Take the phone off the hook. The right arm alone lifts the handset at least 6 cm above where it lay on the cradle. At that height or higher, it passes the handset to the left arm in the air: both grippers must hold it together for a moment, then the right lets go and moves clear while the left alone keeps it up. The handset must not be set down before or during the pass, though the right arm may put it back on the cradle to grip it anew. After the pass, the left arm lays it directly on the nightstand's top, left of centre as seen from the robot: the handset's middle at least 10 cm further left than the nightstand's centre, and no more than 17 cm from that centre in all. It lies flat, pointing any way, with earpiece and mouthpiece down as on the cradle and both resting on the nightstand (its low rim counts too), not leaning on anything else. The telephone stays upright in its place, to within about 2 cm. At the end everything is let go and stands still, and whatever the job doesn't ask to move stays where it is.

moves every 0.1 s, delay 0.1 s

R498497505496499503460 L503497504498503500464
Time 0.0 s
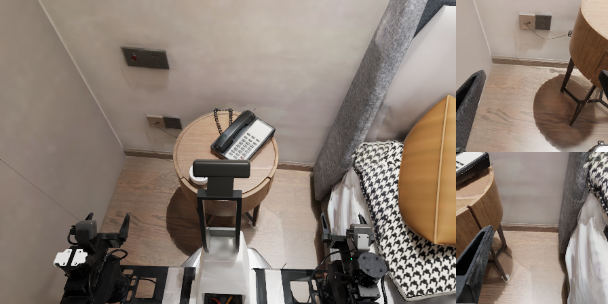C556 R579694325505517598600501495101 L411698328502524597600499498101

R496494509493497506460 L507494507496506499464
R492491518488496509462 L512491513494509499478
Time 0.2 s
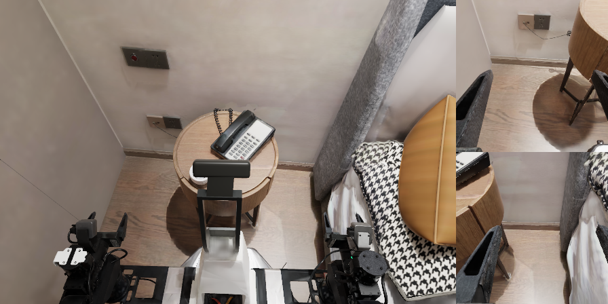C556 R579693326504521598600503495077 L412697329504525597600499496079

R487489524485494511480 L515489516493511499495
R485490529484496510492 L516490518492511499500
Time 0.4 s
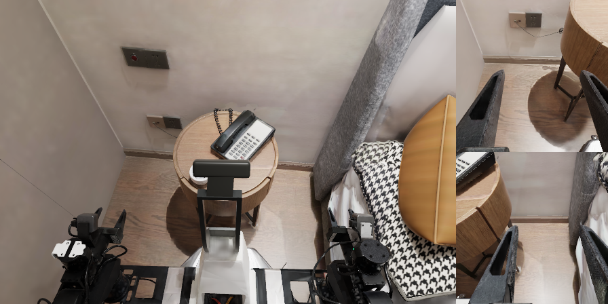C556 R578691329501528596599511496053 L415695332510528595599498490067

R480491531485495509500 L517490519492511499500
R490495525489500506500 L512493515494508499500
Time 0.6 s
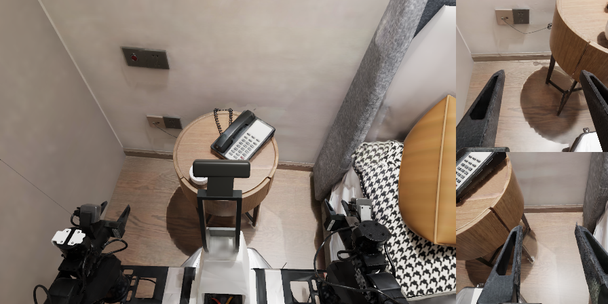C556 R575688337496539592598520496048 L419692336519534592598496481066

R481497524491497505500 L513494515495507499500
R477497526490497506500 L516494516495509499500
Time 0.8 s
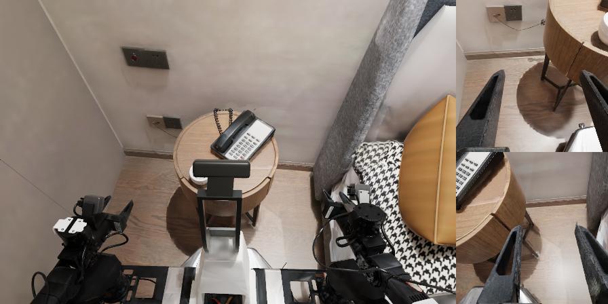C556 R574688341495545589597523494048 L421691339524536590597495476066

R470496530489495507500 L517493519495508500500
R484498519493498504500 L511497512496505500500
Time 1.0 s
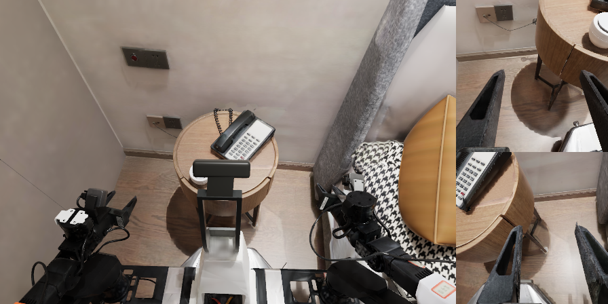C556 R568686348490550586596529495048 L424690342527539588596495472066

R483499518494499503500 L515497511497507499500
R480498522493501505500 L516496514497506499500
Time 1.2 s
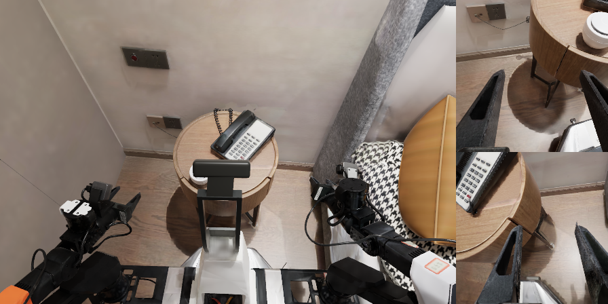C556 R566687350489553584595531493048 L426689344531540586595494469066

R472498529492499505500 L519494518496507500500
R482500519494499503500 L514497512496505500500
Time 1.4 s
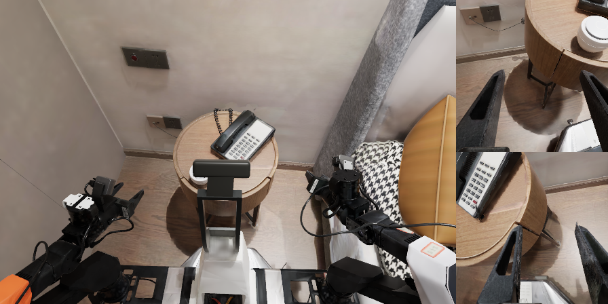C556 R561686356487556581593535491048 L430688347536542583593492464066

R481501518495501503500 L513497513497504500500
R477500521494502504500 L517496515497505500500
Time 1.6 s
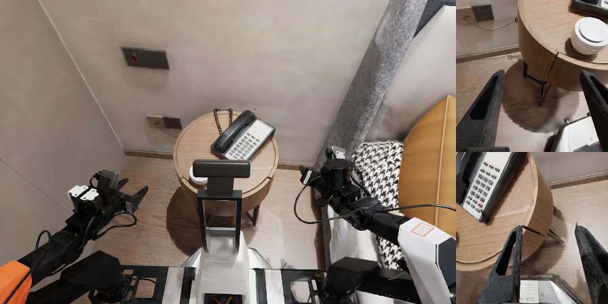C556 R559686359487559580592536488048 L432687349537544582592492462066

R471500527493501504500 L520495518497506500500
R481502518495500502500 L514497512498504500500
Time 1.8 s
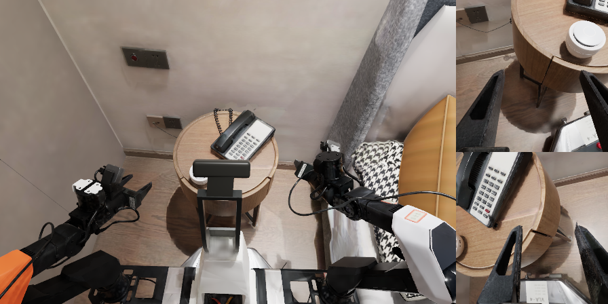C556 R554685365486562577591539485048 L436686353540545580591491459066

R480501518496501502500 L514498512498504500500
R476501521495503504500 L517497515497505500500
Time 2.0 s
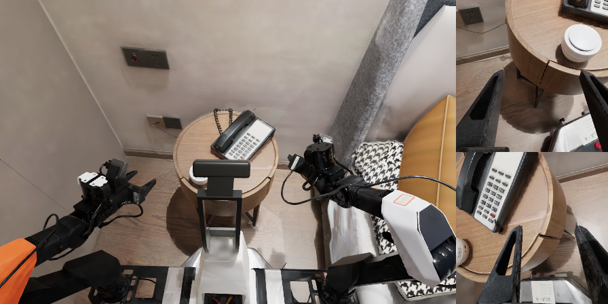C556 R551686368486564576590540482048 L438685355542546578590491457066

R470501526495502505500 L521496518497505500500
R480503516496501502500 L514498512498504500500
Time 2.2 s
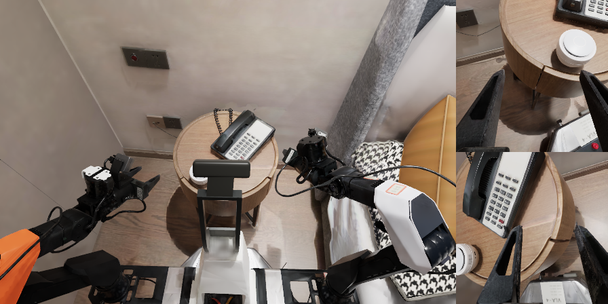C556 R547685373486565575588543480048 L441684357544546577589490455066

R481502517496502502500 L515498511498504500500
R476501521496503504500 L517497514498504500500
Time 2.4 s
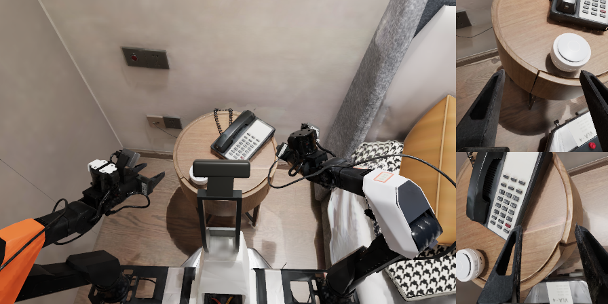C556 R543687377486568572587543476048 L444683360547547575587489452066

R471502527496503505500 L521496517498504500500
R480505517496502502500 L515499511498503500500
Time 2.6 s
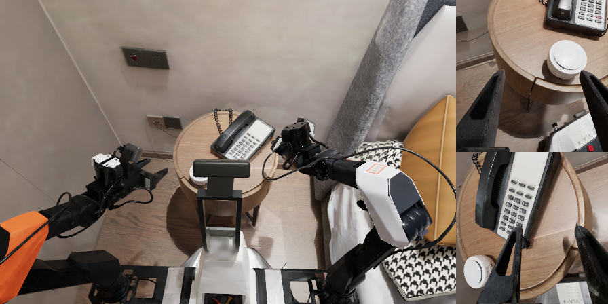C556 R538686383486568571584546472048 L448682363549548573586489450066

R481504517496502502500 L515499510498503500500
R477503522496504504500 L518498513498504501500
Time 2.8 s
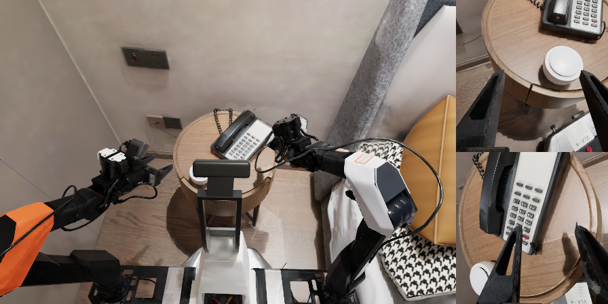C556 R536688385486571569583546469048 L450682365550548572585488449066

R472503528496504505500 L522497516498504501500
R480506517496502502500 L515500511499503500500
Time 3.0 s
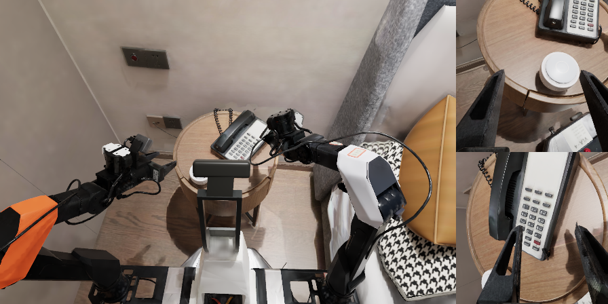C556 R531688391486571569580549465048 L455680368552549570583488446066

R481507518497503503500 L515499510499503500500
R478506522496504505500 L518498513499503500500
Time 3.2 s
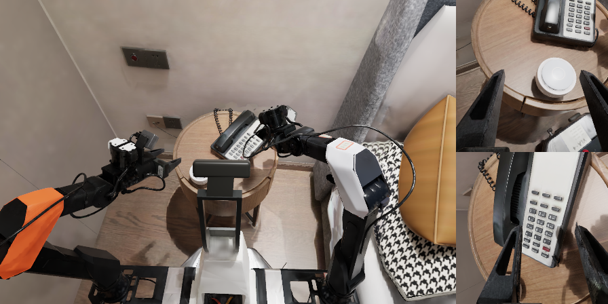C556 R528689394487573567578549462048 L457680370553549569583487445066

R474507528496505506500 L522496516499504500500
R482509517497503503500 L515500510498503501500
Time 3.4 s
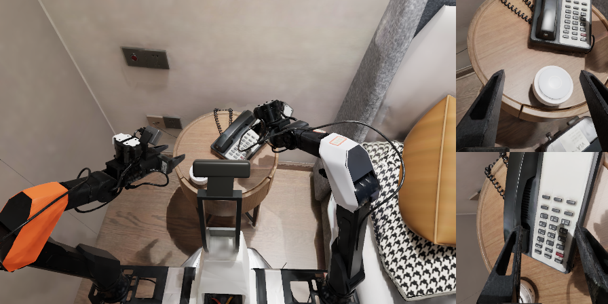C556 R525689399486573567575552459048 L460679372554548569582487444066

R484510517497503503500 L515499509499503501500
R484508518497504505500 L516498510499504501500
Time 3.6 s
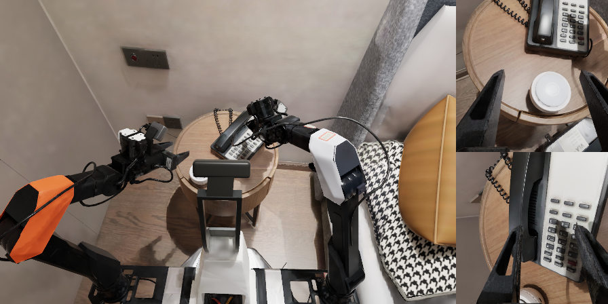C556 R521693403487576564572552454048 L463678375556549567581487442066

R483507521498503505500 L516499511499503500500
R486510515497503503500 L513500509499502500500
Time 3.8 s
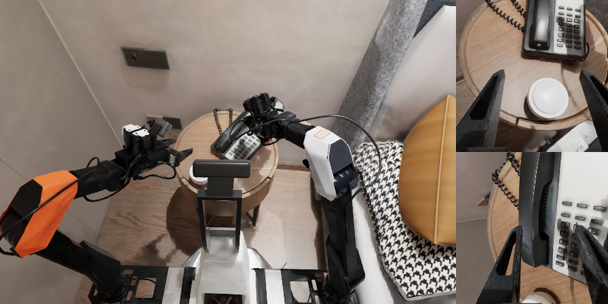C556 R518693407485575564569555452048 L466677377557549566580487441066

R490508513498503502500 L511500506
R494504508 L508500503499502500500
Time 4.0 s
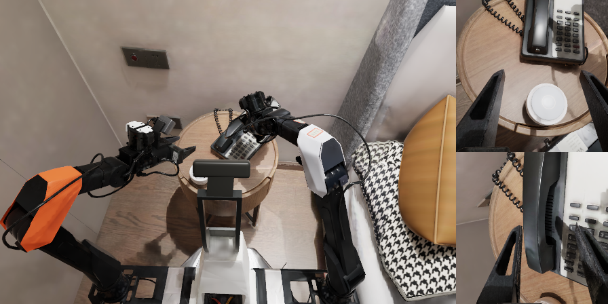C556 R516695410485576563567555450048 L468677379558549566579487440066

R495503506499501502500 L507501502
R496503506 L506502503
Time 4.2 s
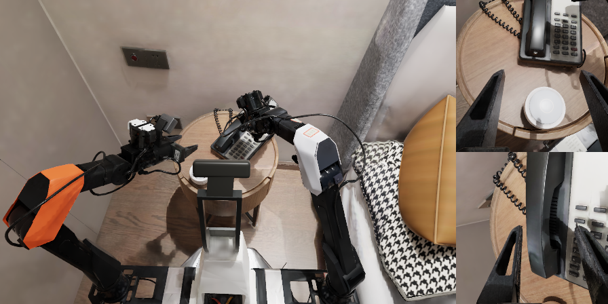C556 R515696411485576563566555449048 L469677379558549565578486440066

R496503507500502502500 L506502503
R496505505 L506502502499502501500
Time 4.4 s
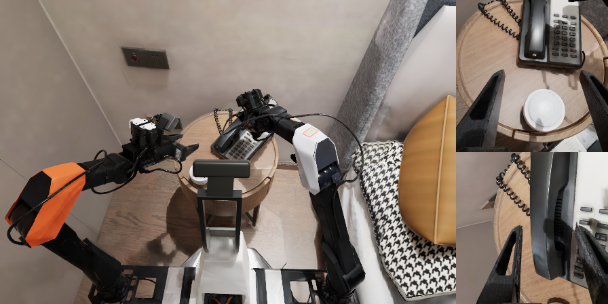C556 R514696413485576563564556448048 L470677380559549565578486439066

R496505505499501501500 L507501502
R496504505499501502500 L506501503
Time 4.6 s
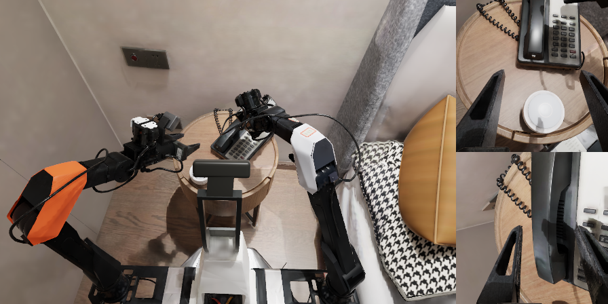C556 R513697414485576563564557447048 L471676381559549564578487439066

R497503505 L505502502
R498502502 L504502500
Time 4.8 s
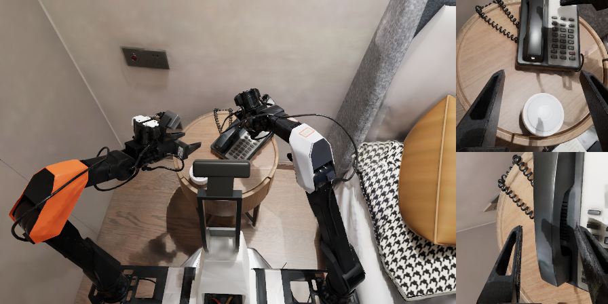C556 R513697415484576563563557447048 L471676381559549564578487438066

L503502499
L502502499
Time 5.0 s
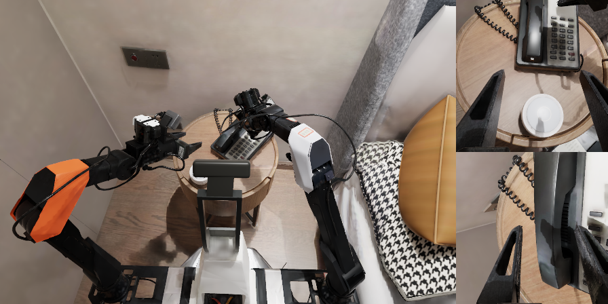C556 R513698415484576563563557447048 L472676381560549564577486438066

L501503499
L501503499
L501502499
L501502499
L501502499
L501502500
L500502500
hold
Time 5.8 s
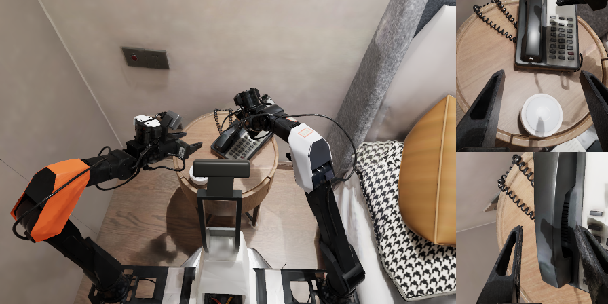C556 R513698415484576563563557447048 L472676381560549563577486438066

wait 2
R498510506
R496518511
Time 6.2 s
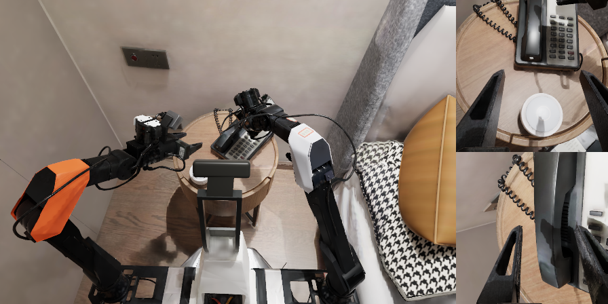C556 R512698415484576563562557447048 L472677381560550563577486438066

R497520511
R499518510
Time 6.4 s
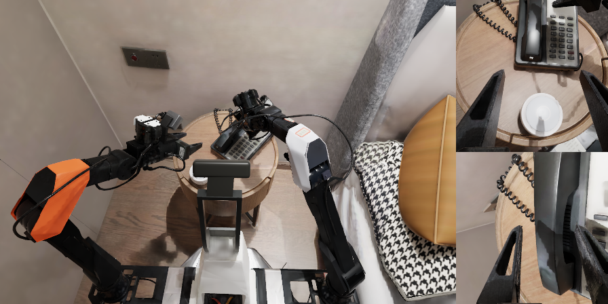C556 R511703417484577562563556446048 L472677381560550563577486438066

R499512510
R499509510
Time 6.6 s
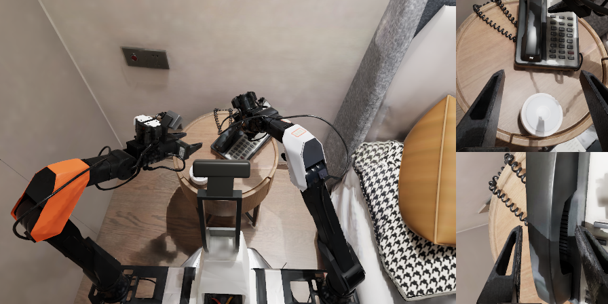C556 R511706419484577562563556446048 L472677381560550563577486438066

R499507508
R500506506
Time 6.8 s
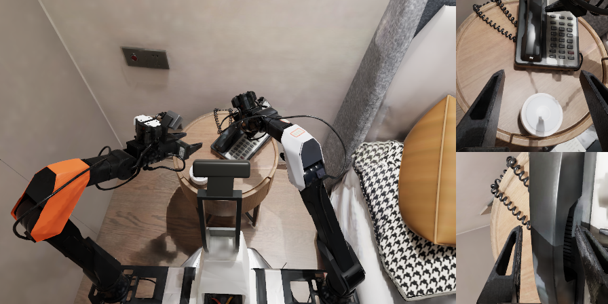C556 R510706421484576563562557447048 L472677381560550563577486438066

R500508506
R500507506
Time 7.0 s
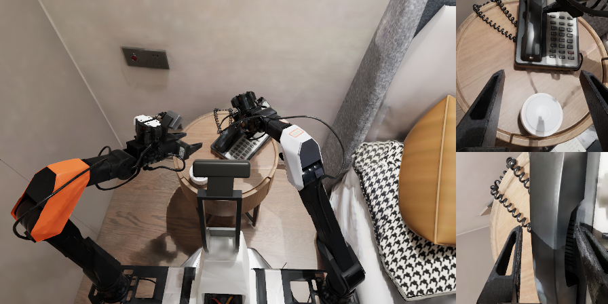C556 R510707421484576563562557447048 L472677381560550563577486438066

R500507506
R500506505
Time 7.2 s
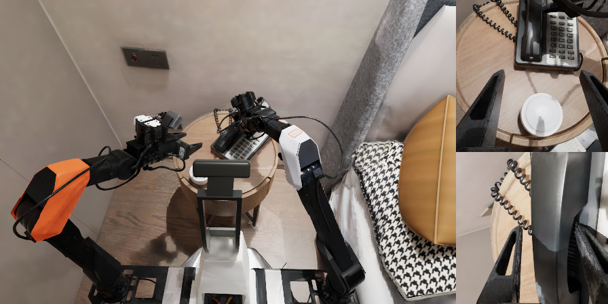C556 R510708423484576563562558447048 L472677381559550563577486438066

R501504503
R502502502
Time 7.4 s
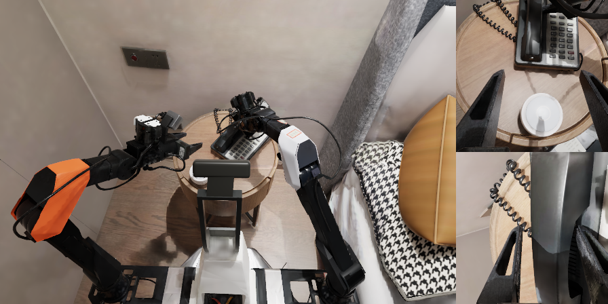C556 R510709423484576563562557447048 L472677381560550563577486438066

R502500501
R502500501
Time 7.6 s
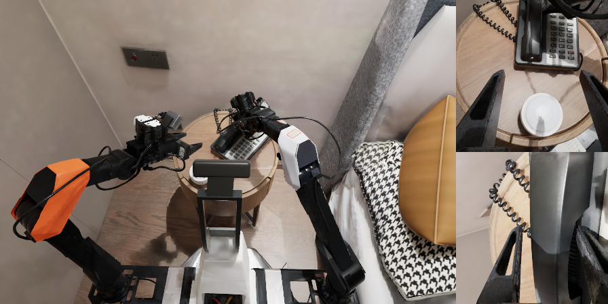C556 R510709423484576563562557447048 L472677381560550563577486438066

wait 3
R501500501500501500472
R501500501500501500472
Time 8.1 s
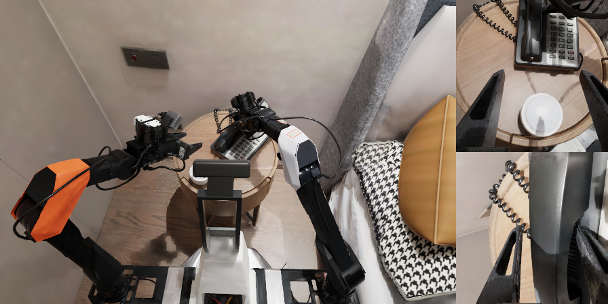C556 R510709423484576563562557447036 L472677381560550563577486438066

R500500500500500500485
R500500500500500500485
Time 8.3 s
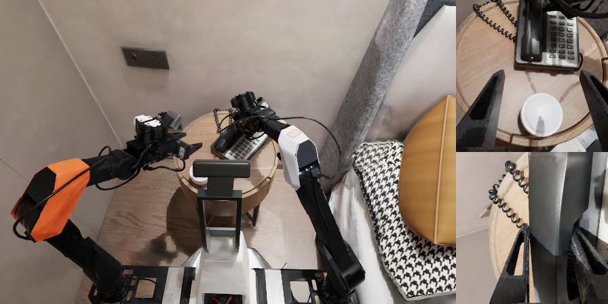C556 R510709423484576563562557447036 L472677381560550563577486438066

R500500500500500500485
R501489498 L509500501
R502478495 L517500502
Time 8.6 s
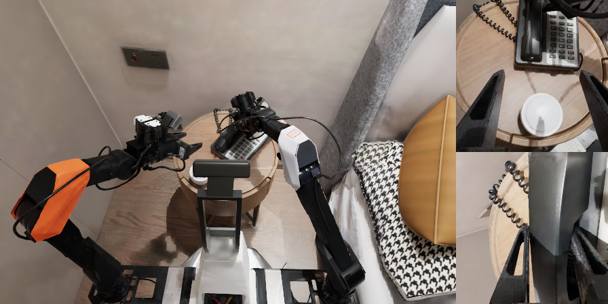C556 R510709423484577562563556446036 L473676381559550564578487438066

R501469488 L525501503
R501461485502499501490 L528501503
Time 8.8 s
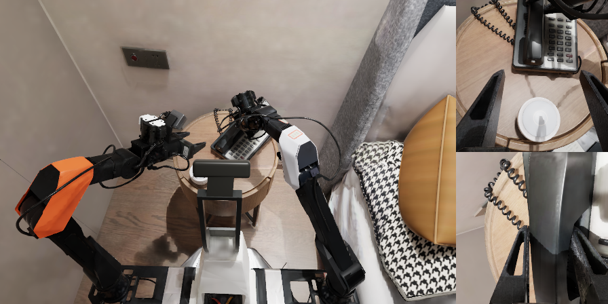C556 R512706421486579560563554444036 L477677382559550564578487438066

R499462484502498502490 L525500503
R499467484503498502490 L522500502
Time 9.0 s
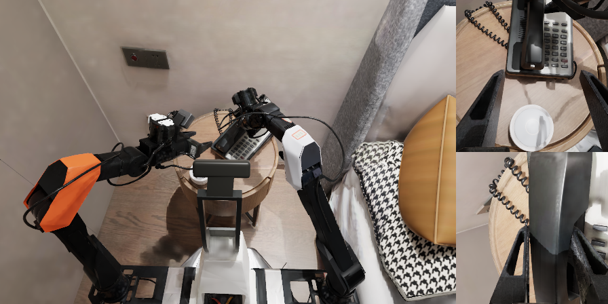C556 R512699418485578561564555446036 L482677382559550563577487438066

R500475484 L519499502
R500479484 L517500501
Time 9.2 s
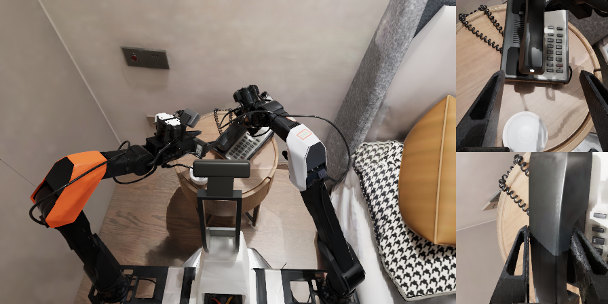C556 R512696414484578561564555446036 L485677383559550564577487438066

R499481487 L514500501
R499483490501499501490 L511500501
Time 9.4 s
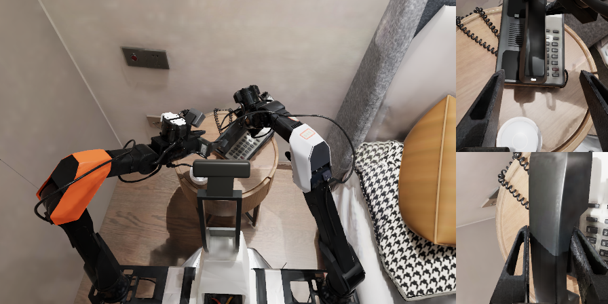C556 R513693412484578561564555447036 L488677383559550563577487438066

R499487493 L508500501
R499488494 L507501500
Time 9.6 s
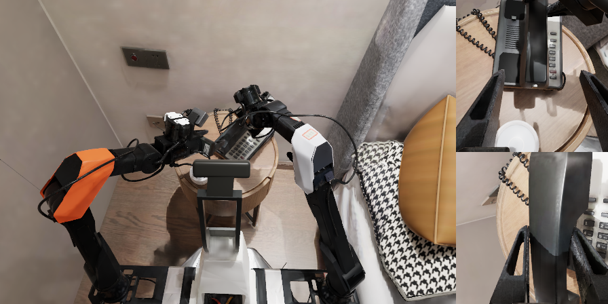C556 R513692411484578560565555447036 L490677383559550563577487438066

R499488494 L506501500
R498488493 L506500500
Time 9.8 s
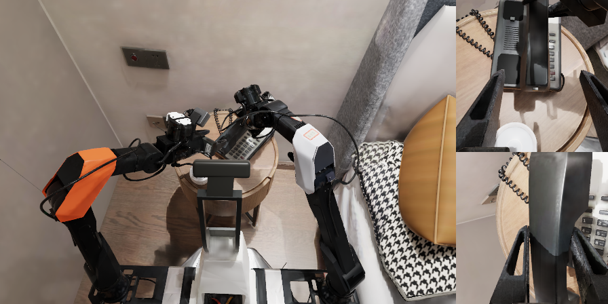C556 R513691410483578560565555447036 L491677383559550563577487438066

R499488493502499501490 L506499501
R498489493 L507500501
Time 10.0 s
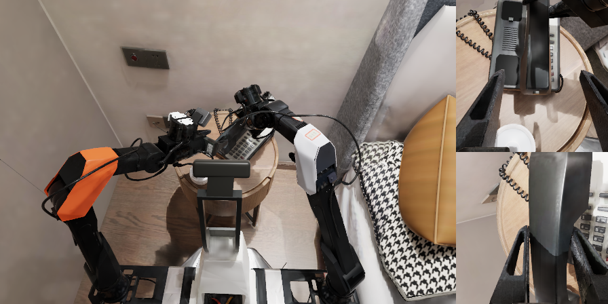C556 R513690408483578560565554447036 L492677384559550563577487438066

R499490496 L505500500
R498492499 L502501499
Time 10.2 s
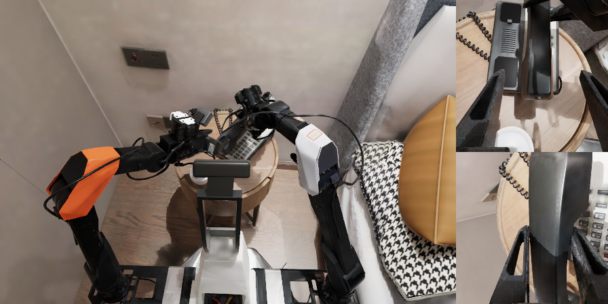C556 R513689407483578560565555447036 L493677384559550563577487438066

R498493500
R498494500
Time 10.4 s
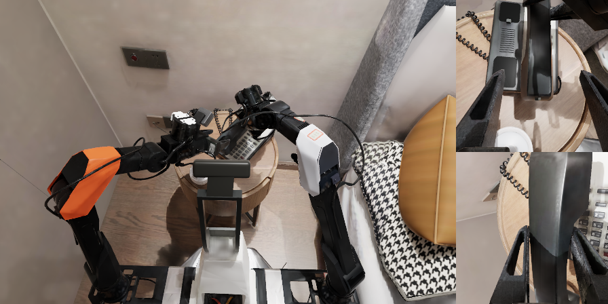C556 R513689407483578560565555448036 L493677384559550563577487438066

R498495500
R498495500
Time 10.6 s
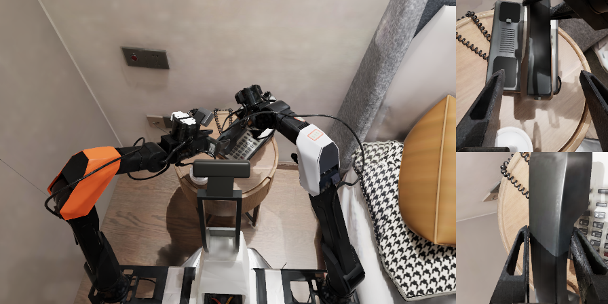C556 R513689407483578560565555448036 L493677384559550563577487438066

R498495500
R498495500
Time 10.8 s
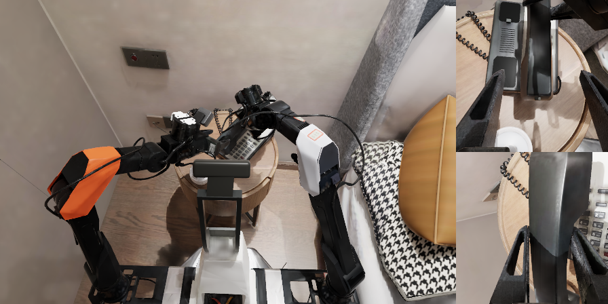C556 R513689407483578561565555448036 L493677384559550563577487438066

R498495500
R498495500
R498494500
R498495500
R499496500
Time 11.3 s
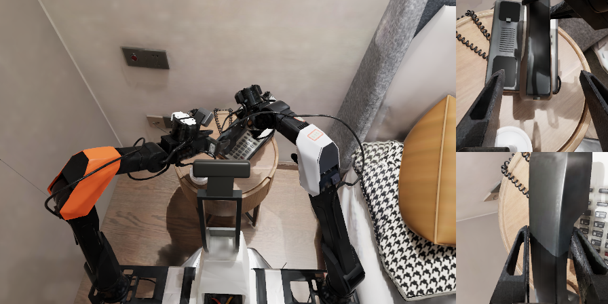C556 R513688407483577561565555448036 L493677384559550563577487438066

R499497500
R499497500
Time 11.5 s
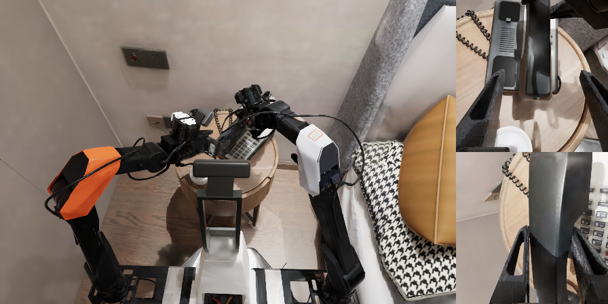C556 R513688407483577561565556448036 L493677384559550563577487438066

R499497500
R500497500
R500498500
R499498500
R499497500
R500497500
hold
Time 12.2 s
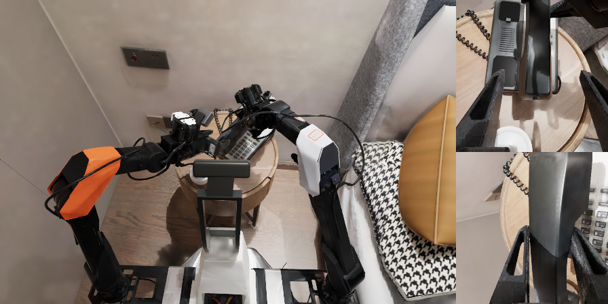C556 R513688407482577561565556448036 L493677384559550563577487438066

hold
R499498500
R499498500
R499498500 L508510508
R499498500 L514519515499500499500
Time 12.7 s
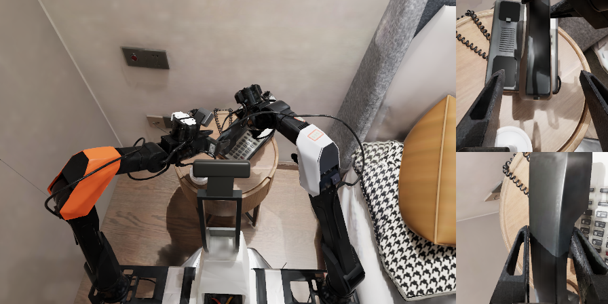C556 R513688407483577561565556448036 L494677384560549563577486438066

R500498500 L514522516
R500498500 L511519515
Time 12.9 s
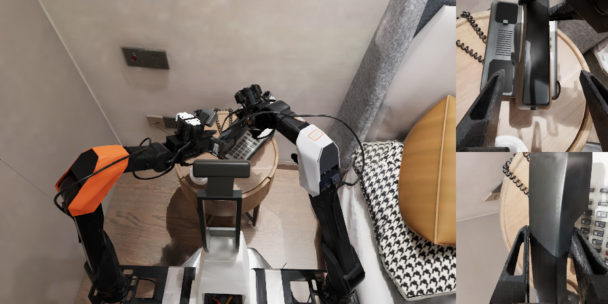C556 R513688407483577561565556448036 L497683387560551562577486438066

L510512514
L509509513
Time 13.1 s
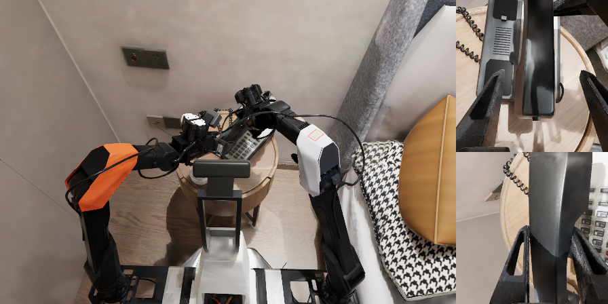C556 R513688407482577561565556448036 L499684389560551562577486438066

L508509510
L506508509
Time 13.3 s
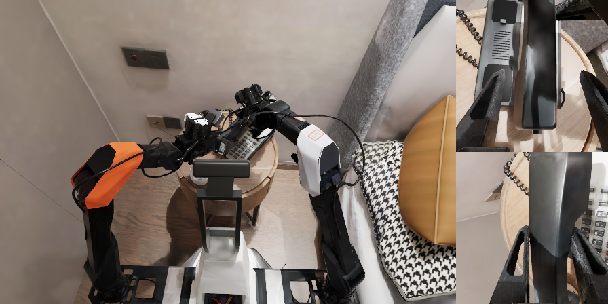C556 R513688407482577561565556448036 L501687391560551562577485438066

L504504507
L503503506
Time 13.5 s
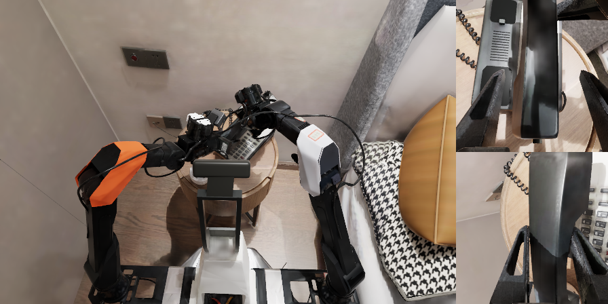C556 R513687407482577561565556448036 L502688392560551562577485438066

L504503506
L504504507
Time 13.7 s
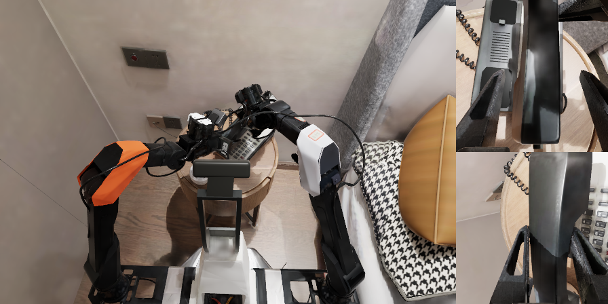C556 R513687407482577561565556448036 L502688392560550563577485438066

L504505507
L503503506
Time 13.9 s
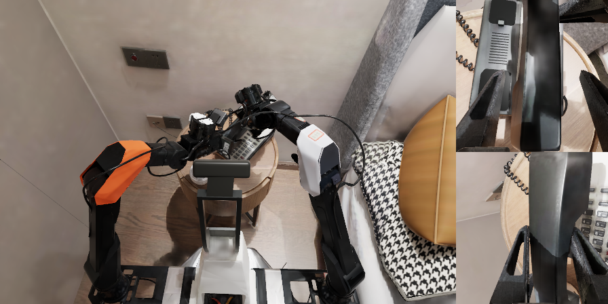C556 R513687407482577561565556448036 L503689393560550562577485438066

L502501504
L501499503
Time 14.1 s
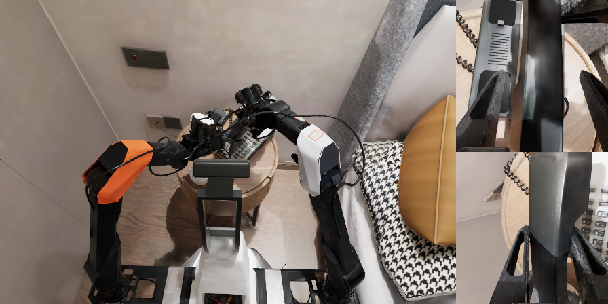C556 R513687407482577561565556448036 L504690394560551562577485438066

L500499503
L500499503
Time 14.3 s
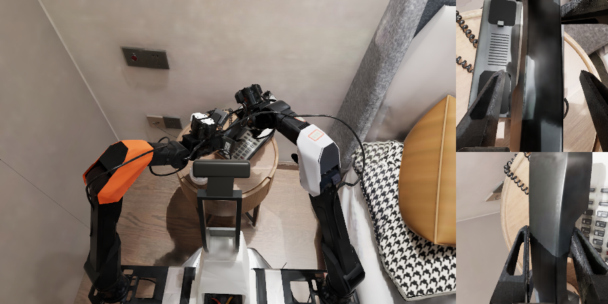C556 R513687407482577561565556448036 L504690394560550563577485438066

L500500502
L500500502
L500499502
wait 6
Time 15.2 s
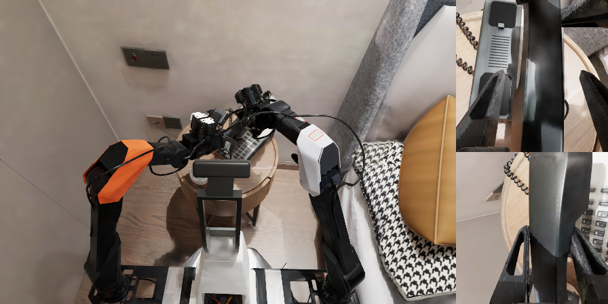C556 R513687407482577561565556448036 L504690394560550563577485438066

hold
hold
L500500500500500500460
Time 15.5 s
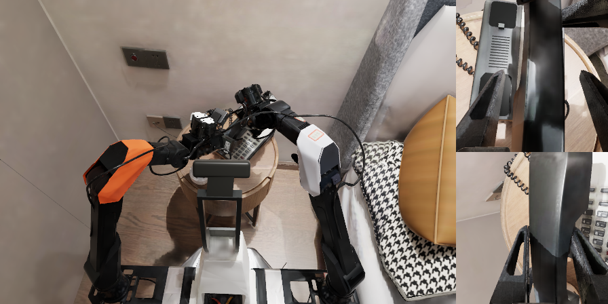C556 R513687407482577561565556448036 L504690394560550563577485438066

L500500500500500500460
L500501500500500500470
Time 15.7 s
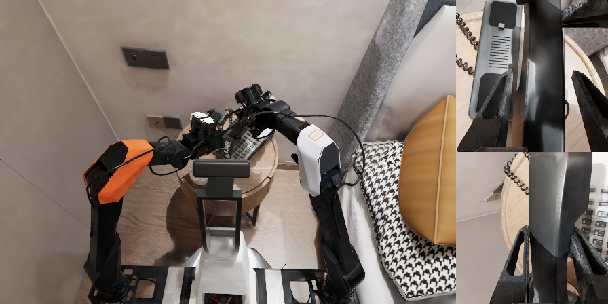C556 R513687407482577561565556449036 L503690395560550563577485438038

L500500500500500500484
L501501499500500500484
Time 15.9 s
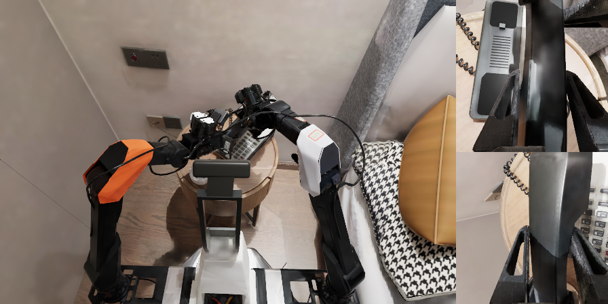C556 R513687407482577561565556449036 L503690395560550563577485438038

L501500499500500500484
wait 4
R499499500500500500531
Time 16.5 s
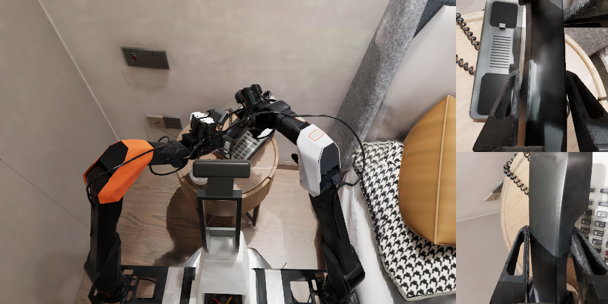C556 R513687407482577561565556449036 L503690395560550563577485438038

R499499500500500500531
R502496495500499500522
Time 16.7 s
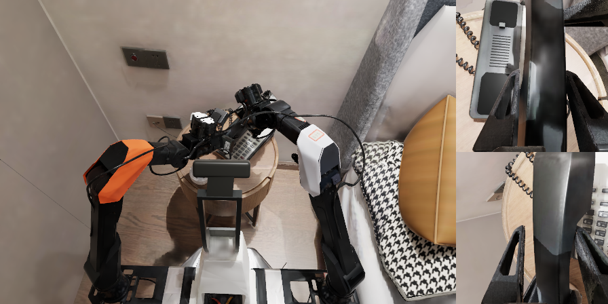C556 R512686407482576562564557449053 L504691394559551562577486438038

R504495489499500499505 L499497501
R510479475503500501500 L500494501
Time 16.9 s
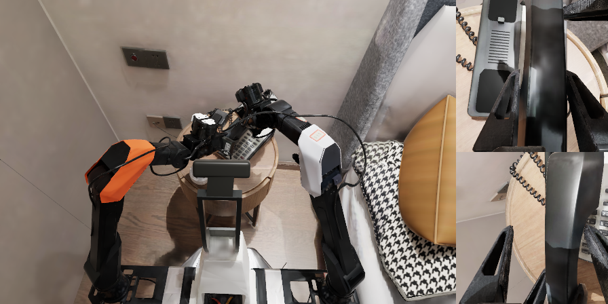C556 R513684406481575563563558449066 L504692394559552562577486438038

R513467464507499504500 L500495501
R518460456510499506500 L500495501
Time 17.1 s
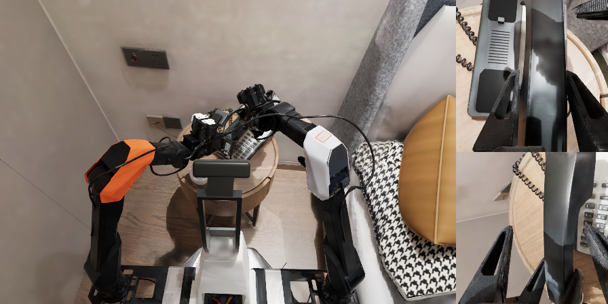C556 R514678400479572567562562452066 L504692394559552562577486438038

R519460455512499506500 L500495501
R516471460510499505500 L500495501
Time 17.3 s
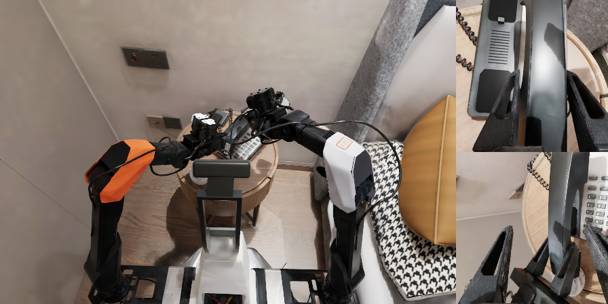C556 R518667392476562574558571459066 L504692394559552562577486438038

R513478466508499504500 L500494501
R509489476504499501500 L499495501
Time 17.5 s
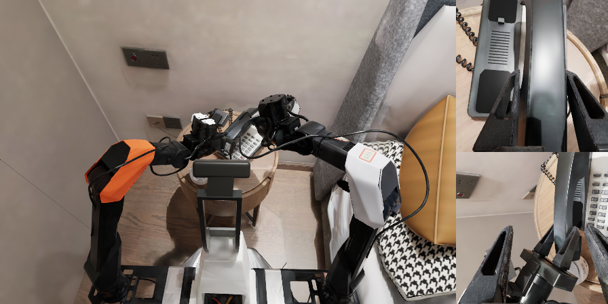C556 R520661386473556579554576465066 L504692394559551562577486438038

R506494483502499500500 L499496501
R503500492 L500497501
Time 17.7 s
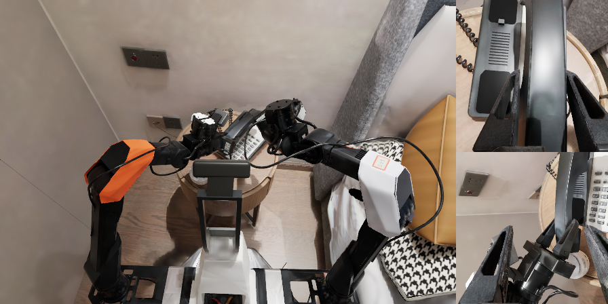C556 R521659382472553580553578467066 L504691394559551562577486438038

R500505497 L500497501
R500506499 L500497501
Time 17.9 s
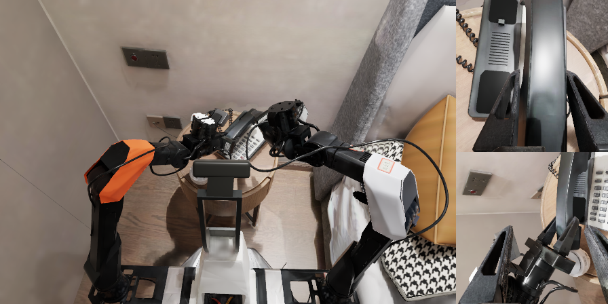C556 R522658382472553580553578467066 L504691394559551562577486438038

R500507499 L500498500
R500507499 L500497500
R500507499 L500498500
R500507499
R500507499
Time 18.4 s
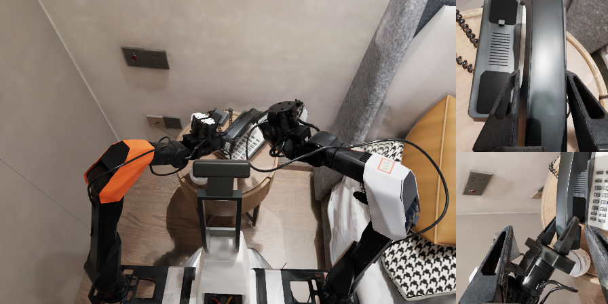C556 R522658381472553580553578467066 L504691394559551562577486438038

R500505500
R500505500
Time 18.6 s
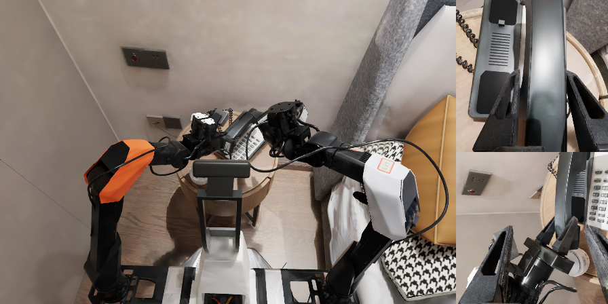C556 R522659381472553580554578467066 L504691394559551562577486438038

R500505500
R500505500
R500505500
R500505500
R500504500
R500502500
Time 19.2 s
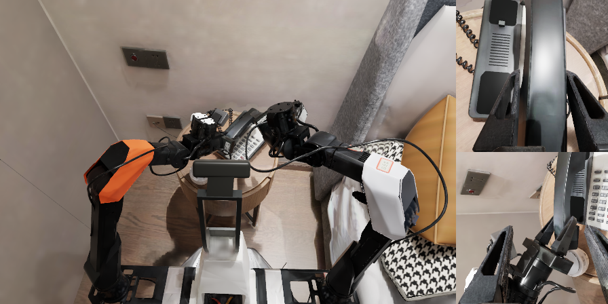C556 R521659382472554580554577467066 L504691394559551562577486438038

hold
hold
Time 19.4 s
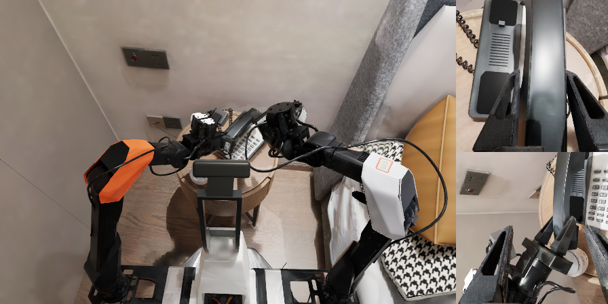C556 R521659382472554580554577467066 L504691394559551562577486438038

hold
L488500505499498500490
L476501509498496501490
L466504513497495502490
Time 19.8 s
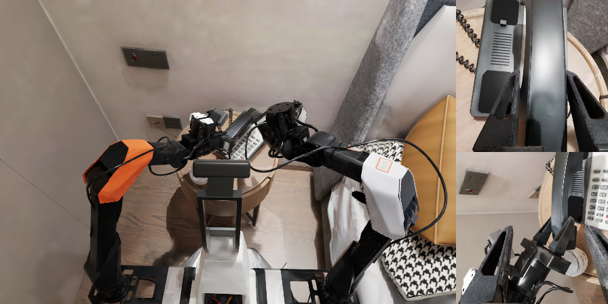C556 R521660381472554579554577467066 L500691396558551563579486440038

L463507513497495502490
L464509513497495502490
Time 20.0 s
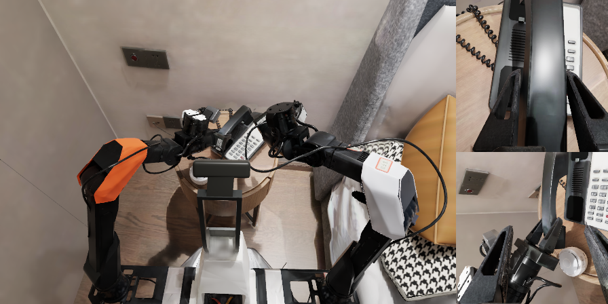C556 R521660381472554579554577467066 L493691399555553564581485443038

L466512512497495502490
L466515512497495503490
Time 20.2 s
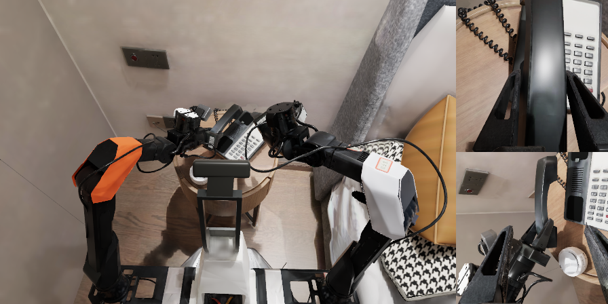C556 R521660381472554579554577467066 L487693401553554565583485446038

L467517511497495503490
L469520511497494502490
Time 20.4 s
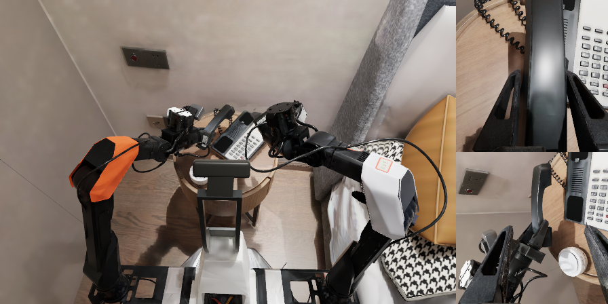C556 R521660381472554579554577467066 L480697404549557566585486449038

L471523511497495502490
L474525510497495502490
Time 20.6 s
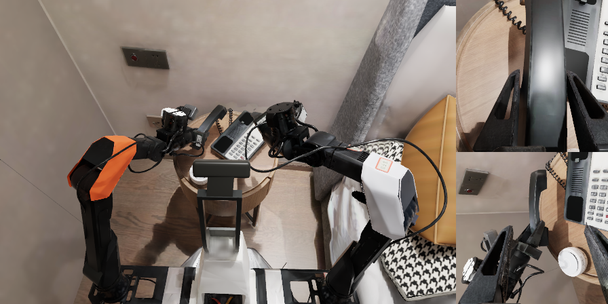C556 R521660381472554579554577467066 L475700406546558567587486452038

L478532508497497502490
L482535505497499501490
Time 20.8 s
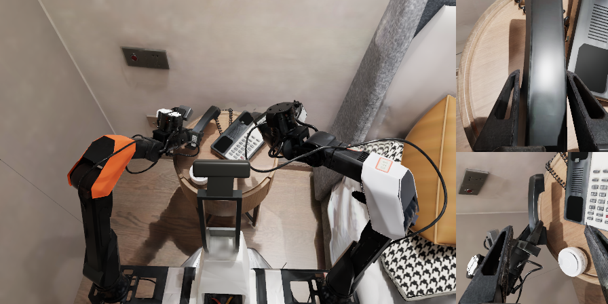C556 R521660381472554579554577467066 L470704408544559568588486455038

L485535504
L489527503498499501490
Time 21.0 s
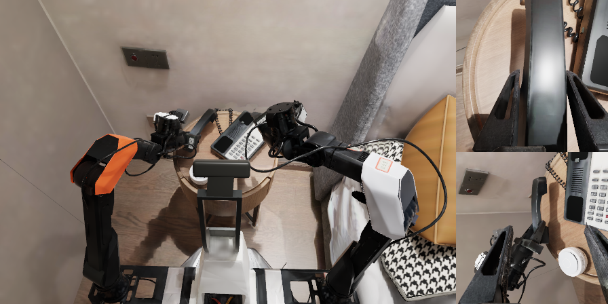C556 R521660381472554579554577467066 L467710409544560567588486455038

L494522502
L497518501
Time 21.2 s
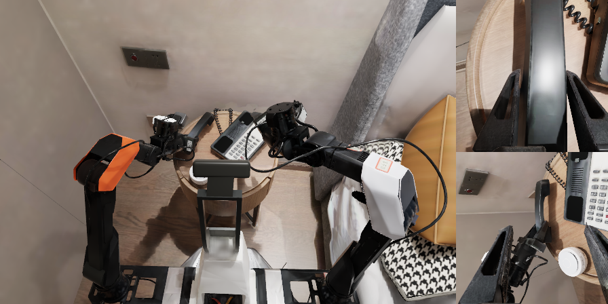C556 R521660381472554579554577467066 L466714410543560568589486456038

L497518500
L497517499
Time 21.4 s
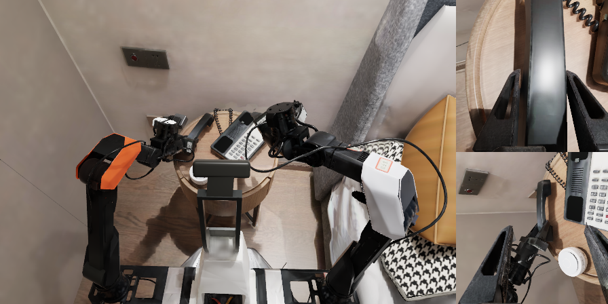C556 R521660381472554579554577467066 L466716410543560568589486456038

L498514500
L499511500
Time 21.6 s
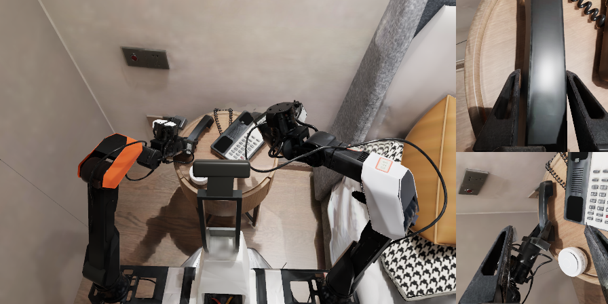C556 R521660381472554579554577467066 L465718410543560567589486456038

L499510500
L499511499
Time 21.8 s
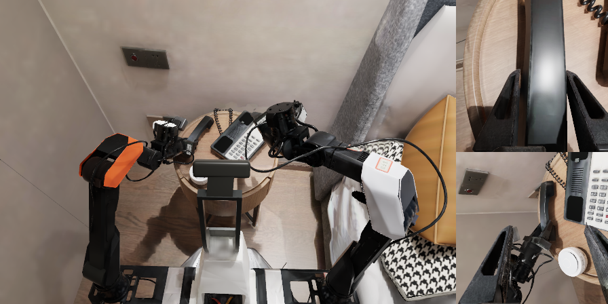C556 R521660381472554579554577467066 L465719410543560568589486456038

L499512499
L499512499
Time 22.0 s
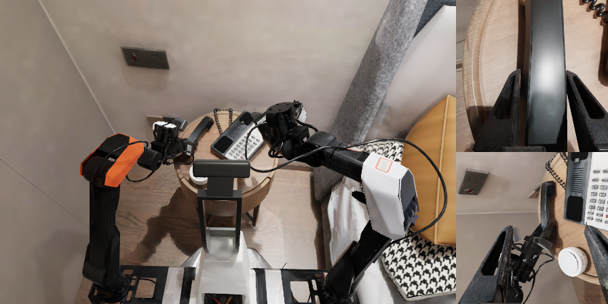C556 R521660381472554579554577467066 L465721410543560568589486456038

L499508499
L500505499
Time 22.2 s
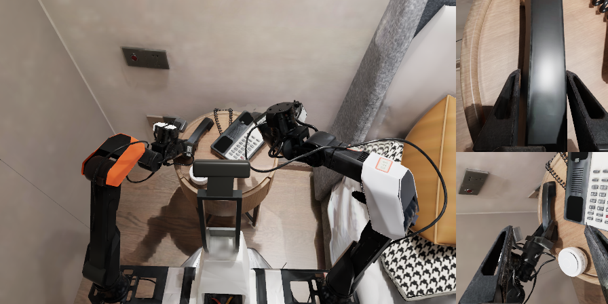C556 R521660381472554579554577467066 L465722410543560567589486456038

L500504499
L500504499
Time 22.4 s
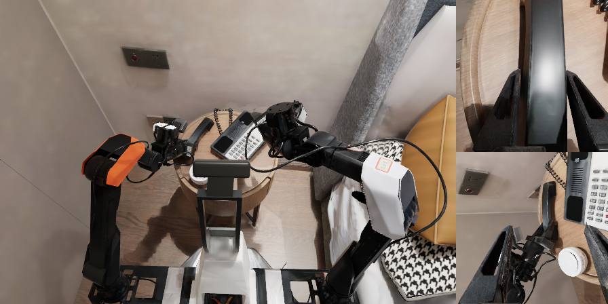C556 R521660381472554579554577467066 L465722410543560567589486456038

L500504499
L500504499
L500504499
L500503499
L500502499
L500502499
hold
L499501500500500501514
L499500500500500501513
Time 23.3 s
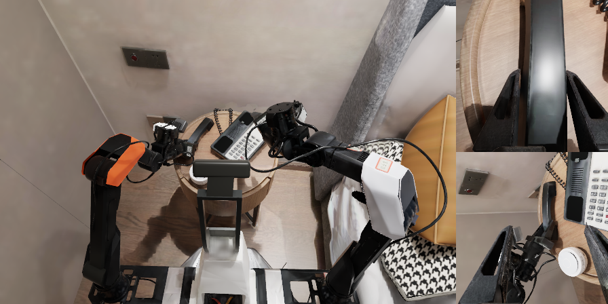C556 R521660381472554579554577467066 L465722410543560567589486456040

L498495498499500500510
L496489496
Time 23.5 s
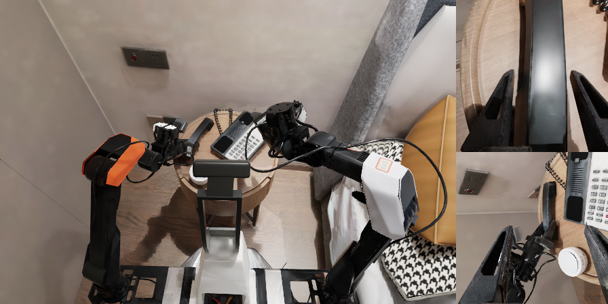C556 R521660381472554579554577467066 L465722410543560567588486455050

L491471489
L487455483
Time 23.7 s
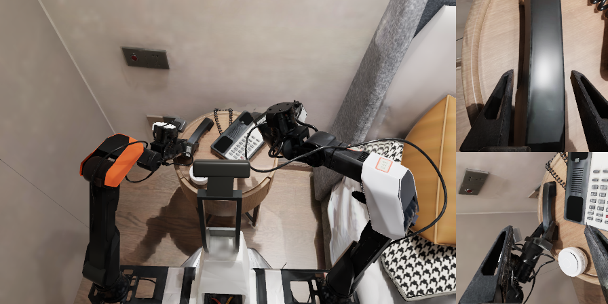C556 R521660381472554579554577467066 L464718408543561566588486456050

L487454481
L489463481
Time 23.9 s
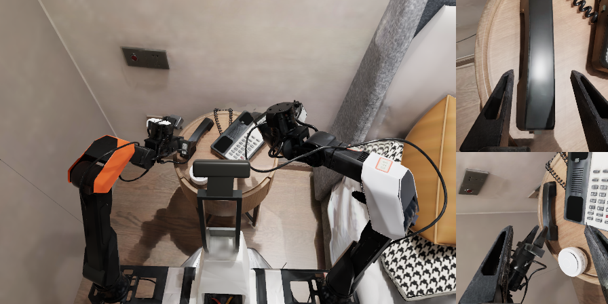C556 R521660381472554579554577467066 L462710406544560567588486455050

L491478483
L493486486
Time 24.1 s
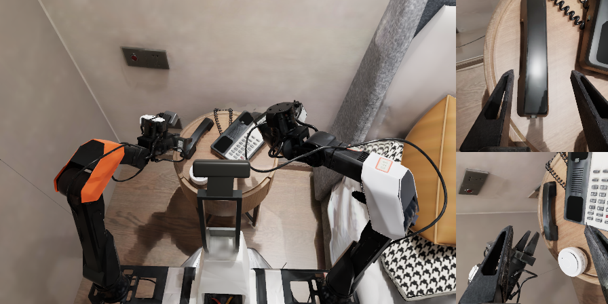C556 R521660381472554579554577467066 L460703403544559568588486455050

L496494492
L498499496
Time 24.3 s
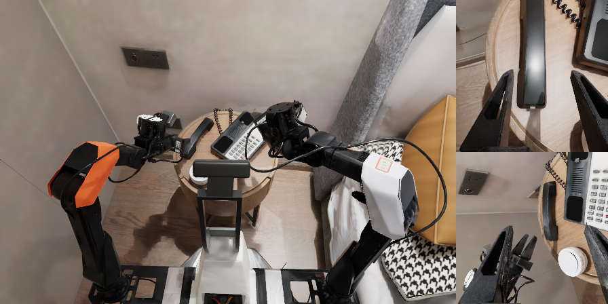C556 R521660381472554579554577467066 L459700401544559568588486455050

L499503498
L499503498
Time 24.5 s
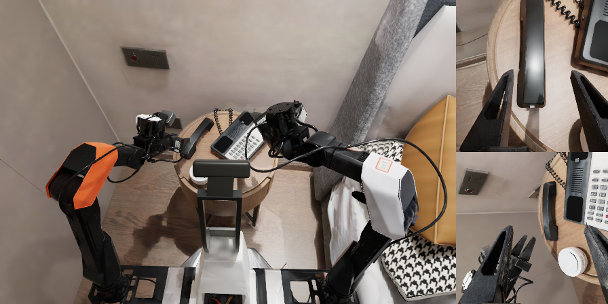C556 R521660381472554579554577467066 L459700401544559568588486455050

L499503498
L499503498
L499503498
L499503498
L499502499
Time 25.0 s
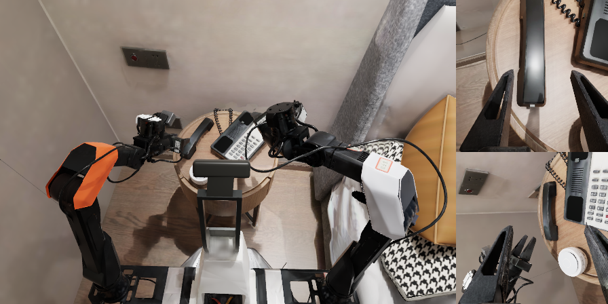C556 R521660381472554579554577467066 L459701400544560567588486455050

hold
hold
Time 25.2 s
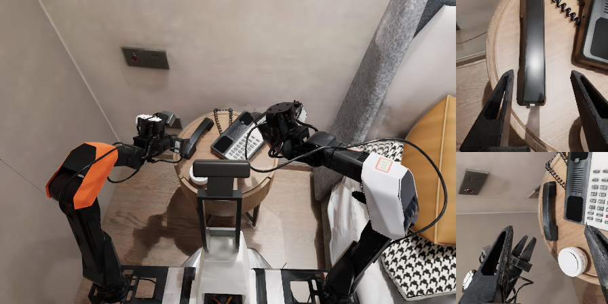C556 R521660381472554579554577467066 L459701400543560567588486456050

hold
hold
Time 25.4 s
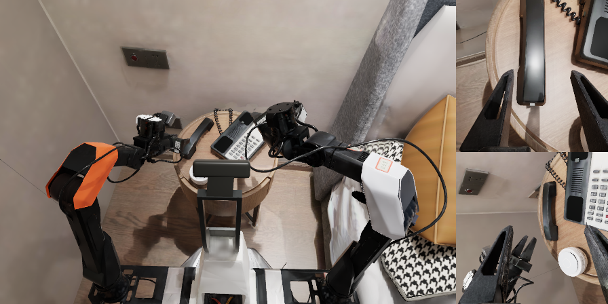C556 R521660381472554579554577467066 L459701400543560567588486456050

hold
hold
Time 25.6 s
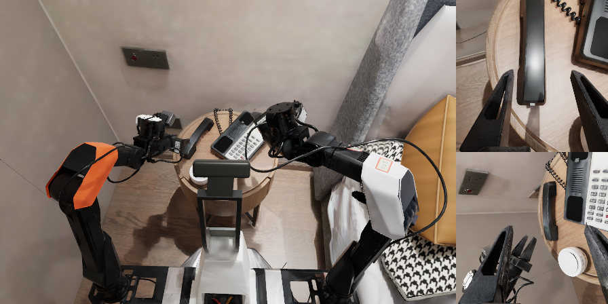C556 R521660381472554579554577467066 L459701400543560567588486456050

hold
hold
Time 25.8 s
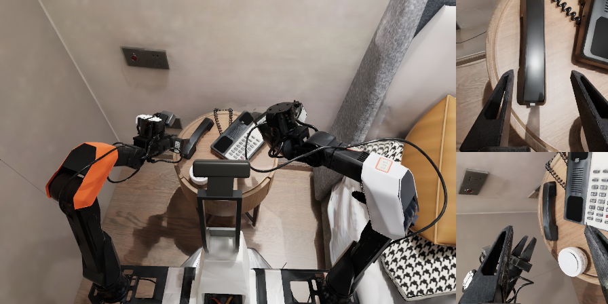C556 R521660381472554579554577467066 L459701400543560567588486456050

hold
hold
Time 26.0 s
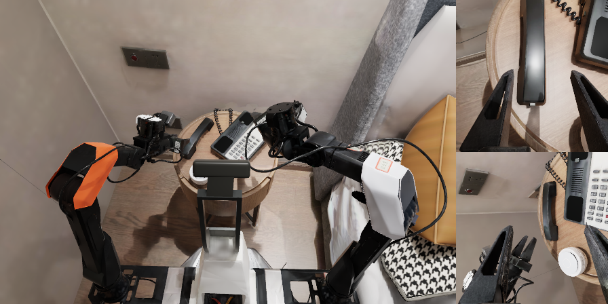C556 R521660381472554579554577467066 L459701400543560567588486456050

hold
hold
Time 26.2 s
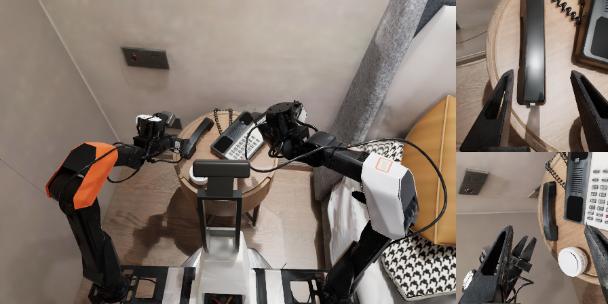C556 R521660381472554579554577467066 L459701400543560567588486456050

hold
hold
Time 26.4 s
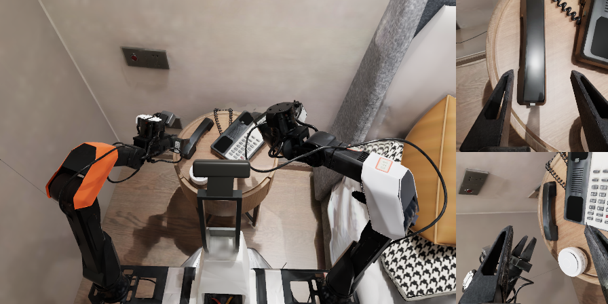C556 R521660381472554579554577467066 L459701400543560567588486456050

done
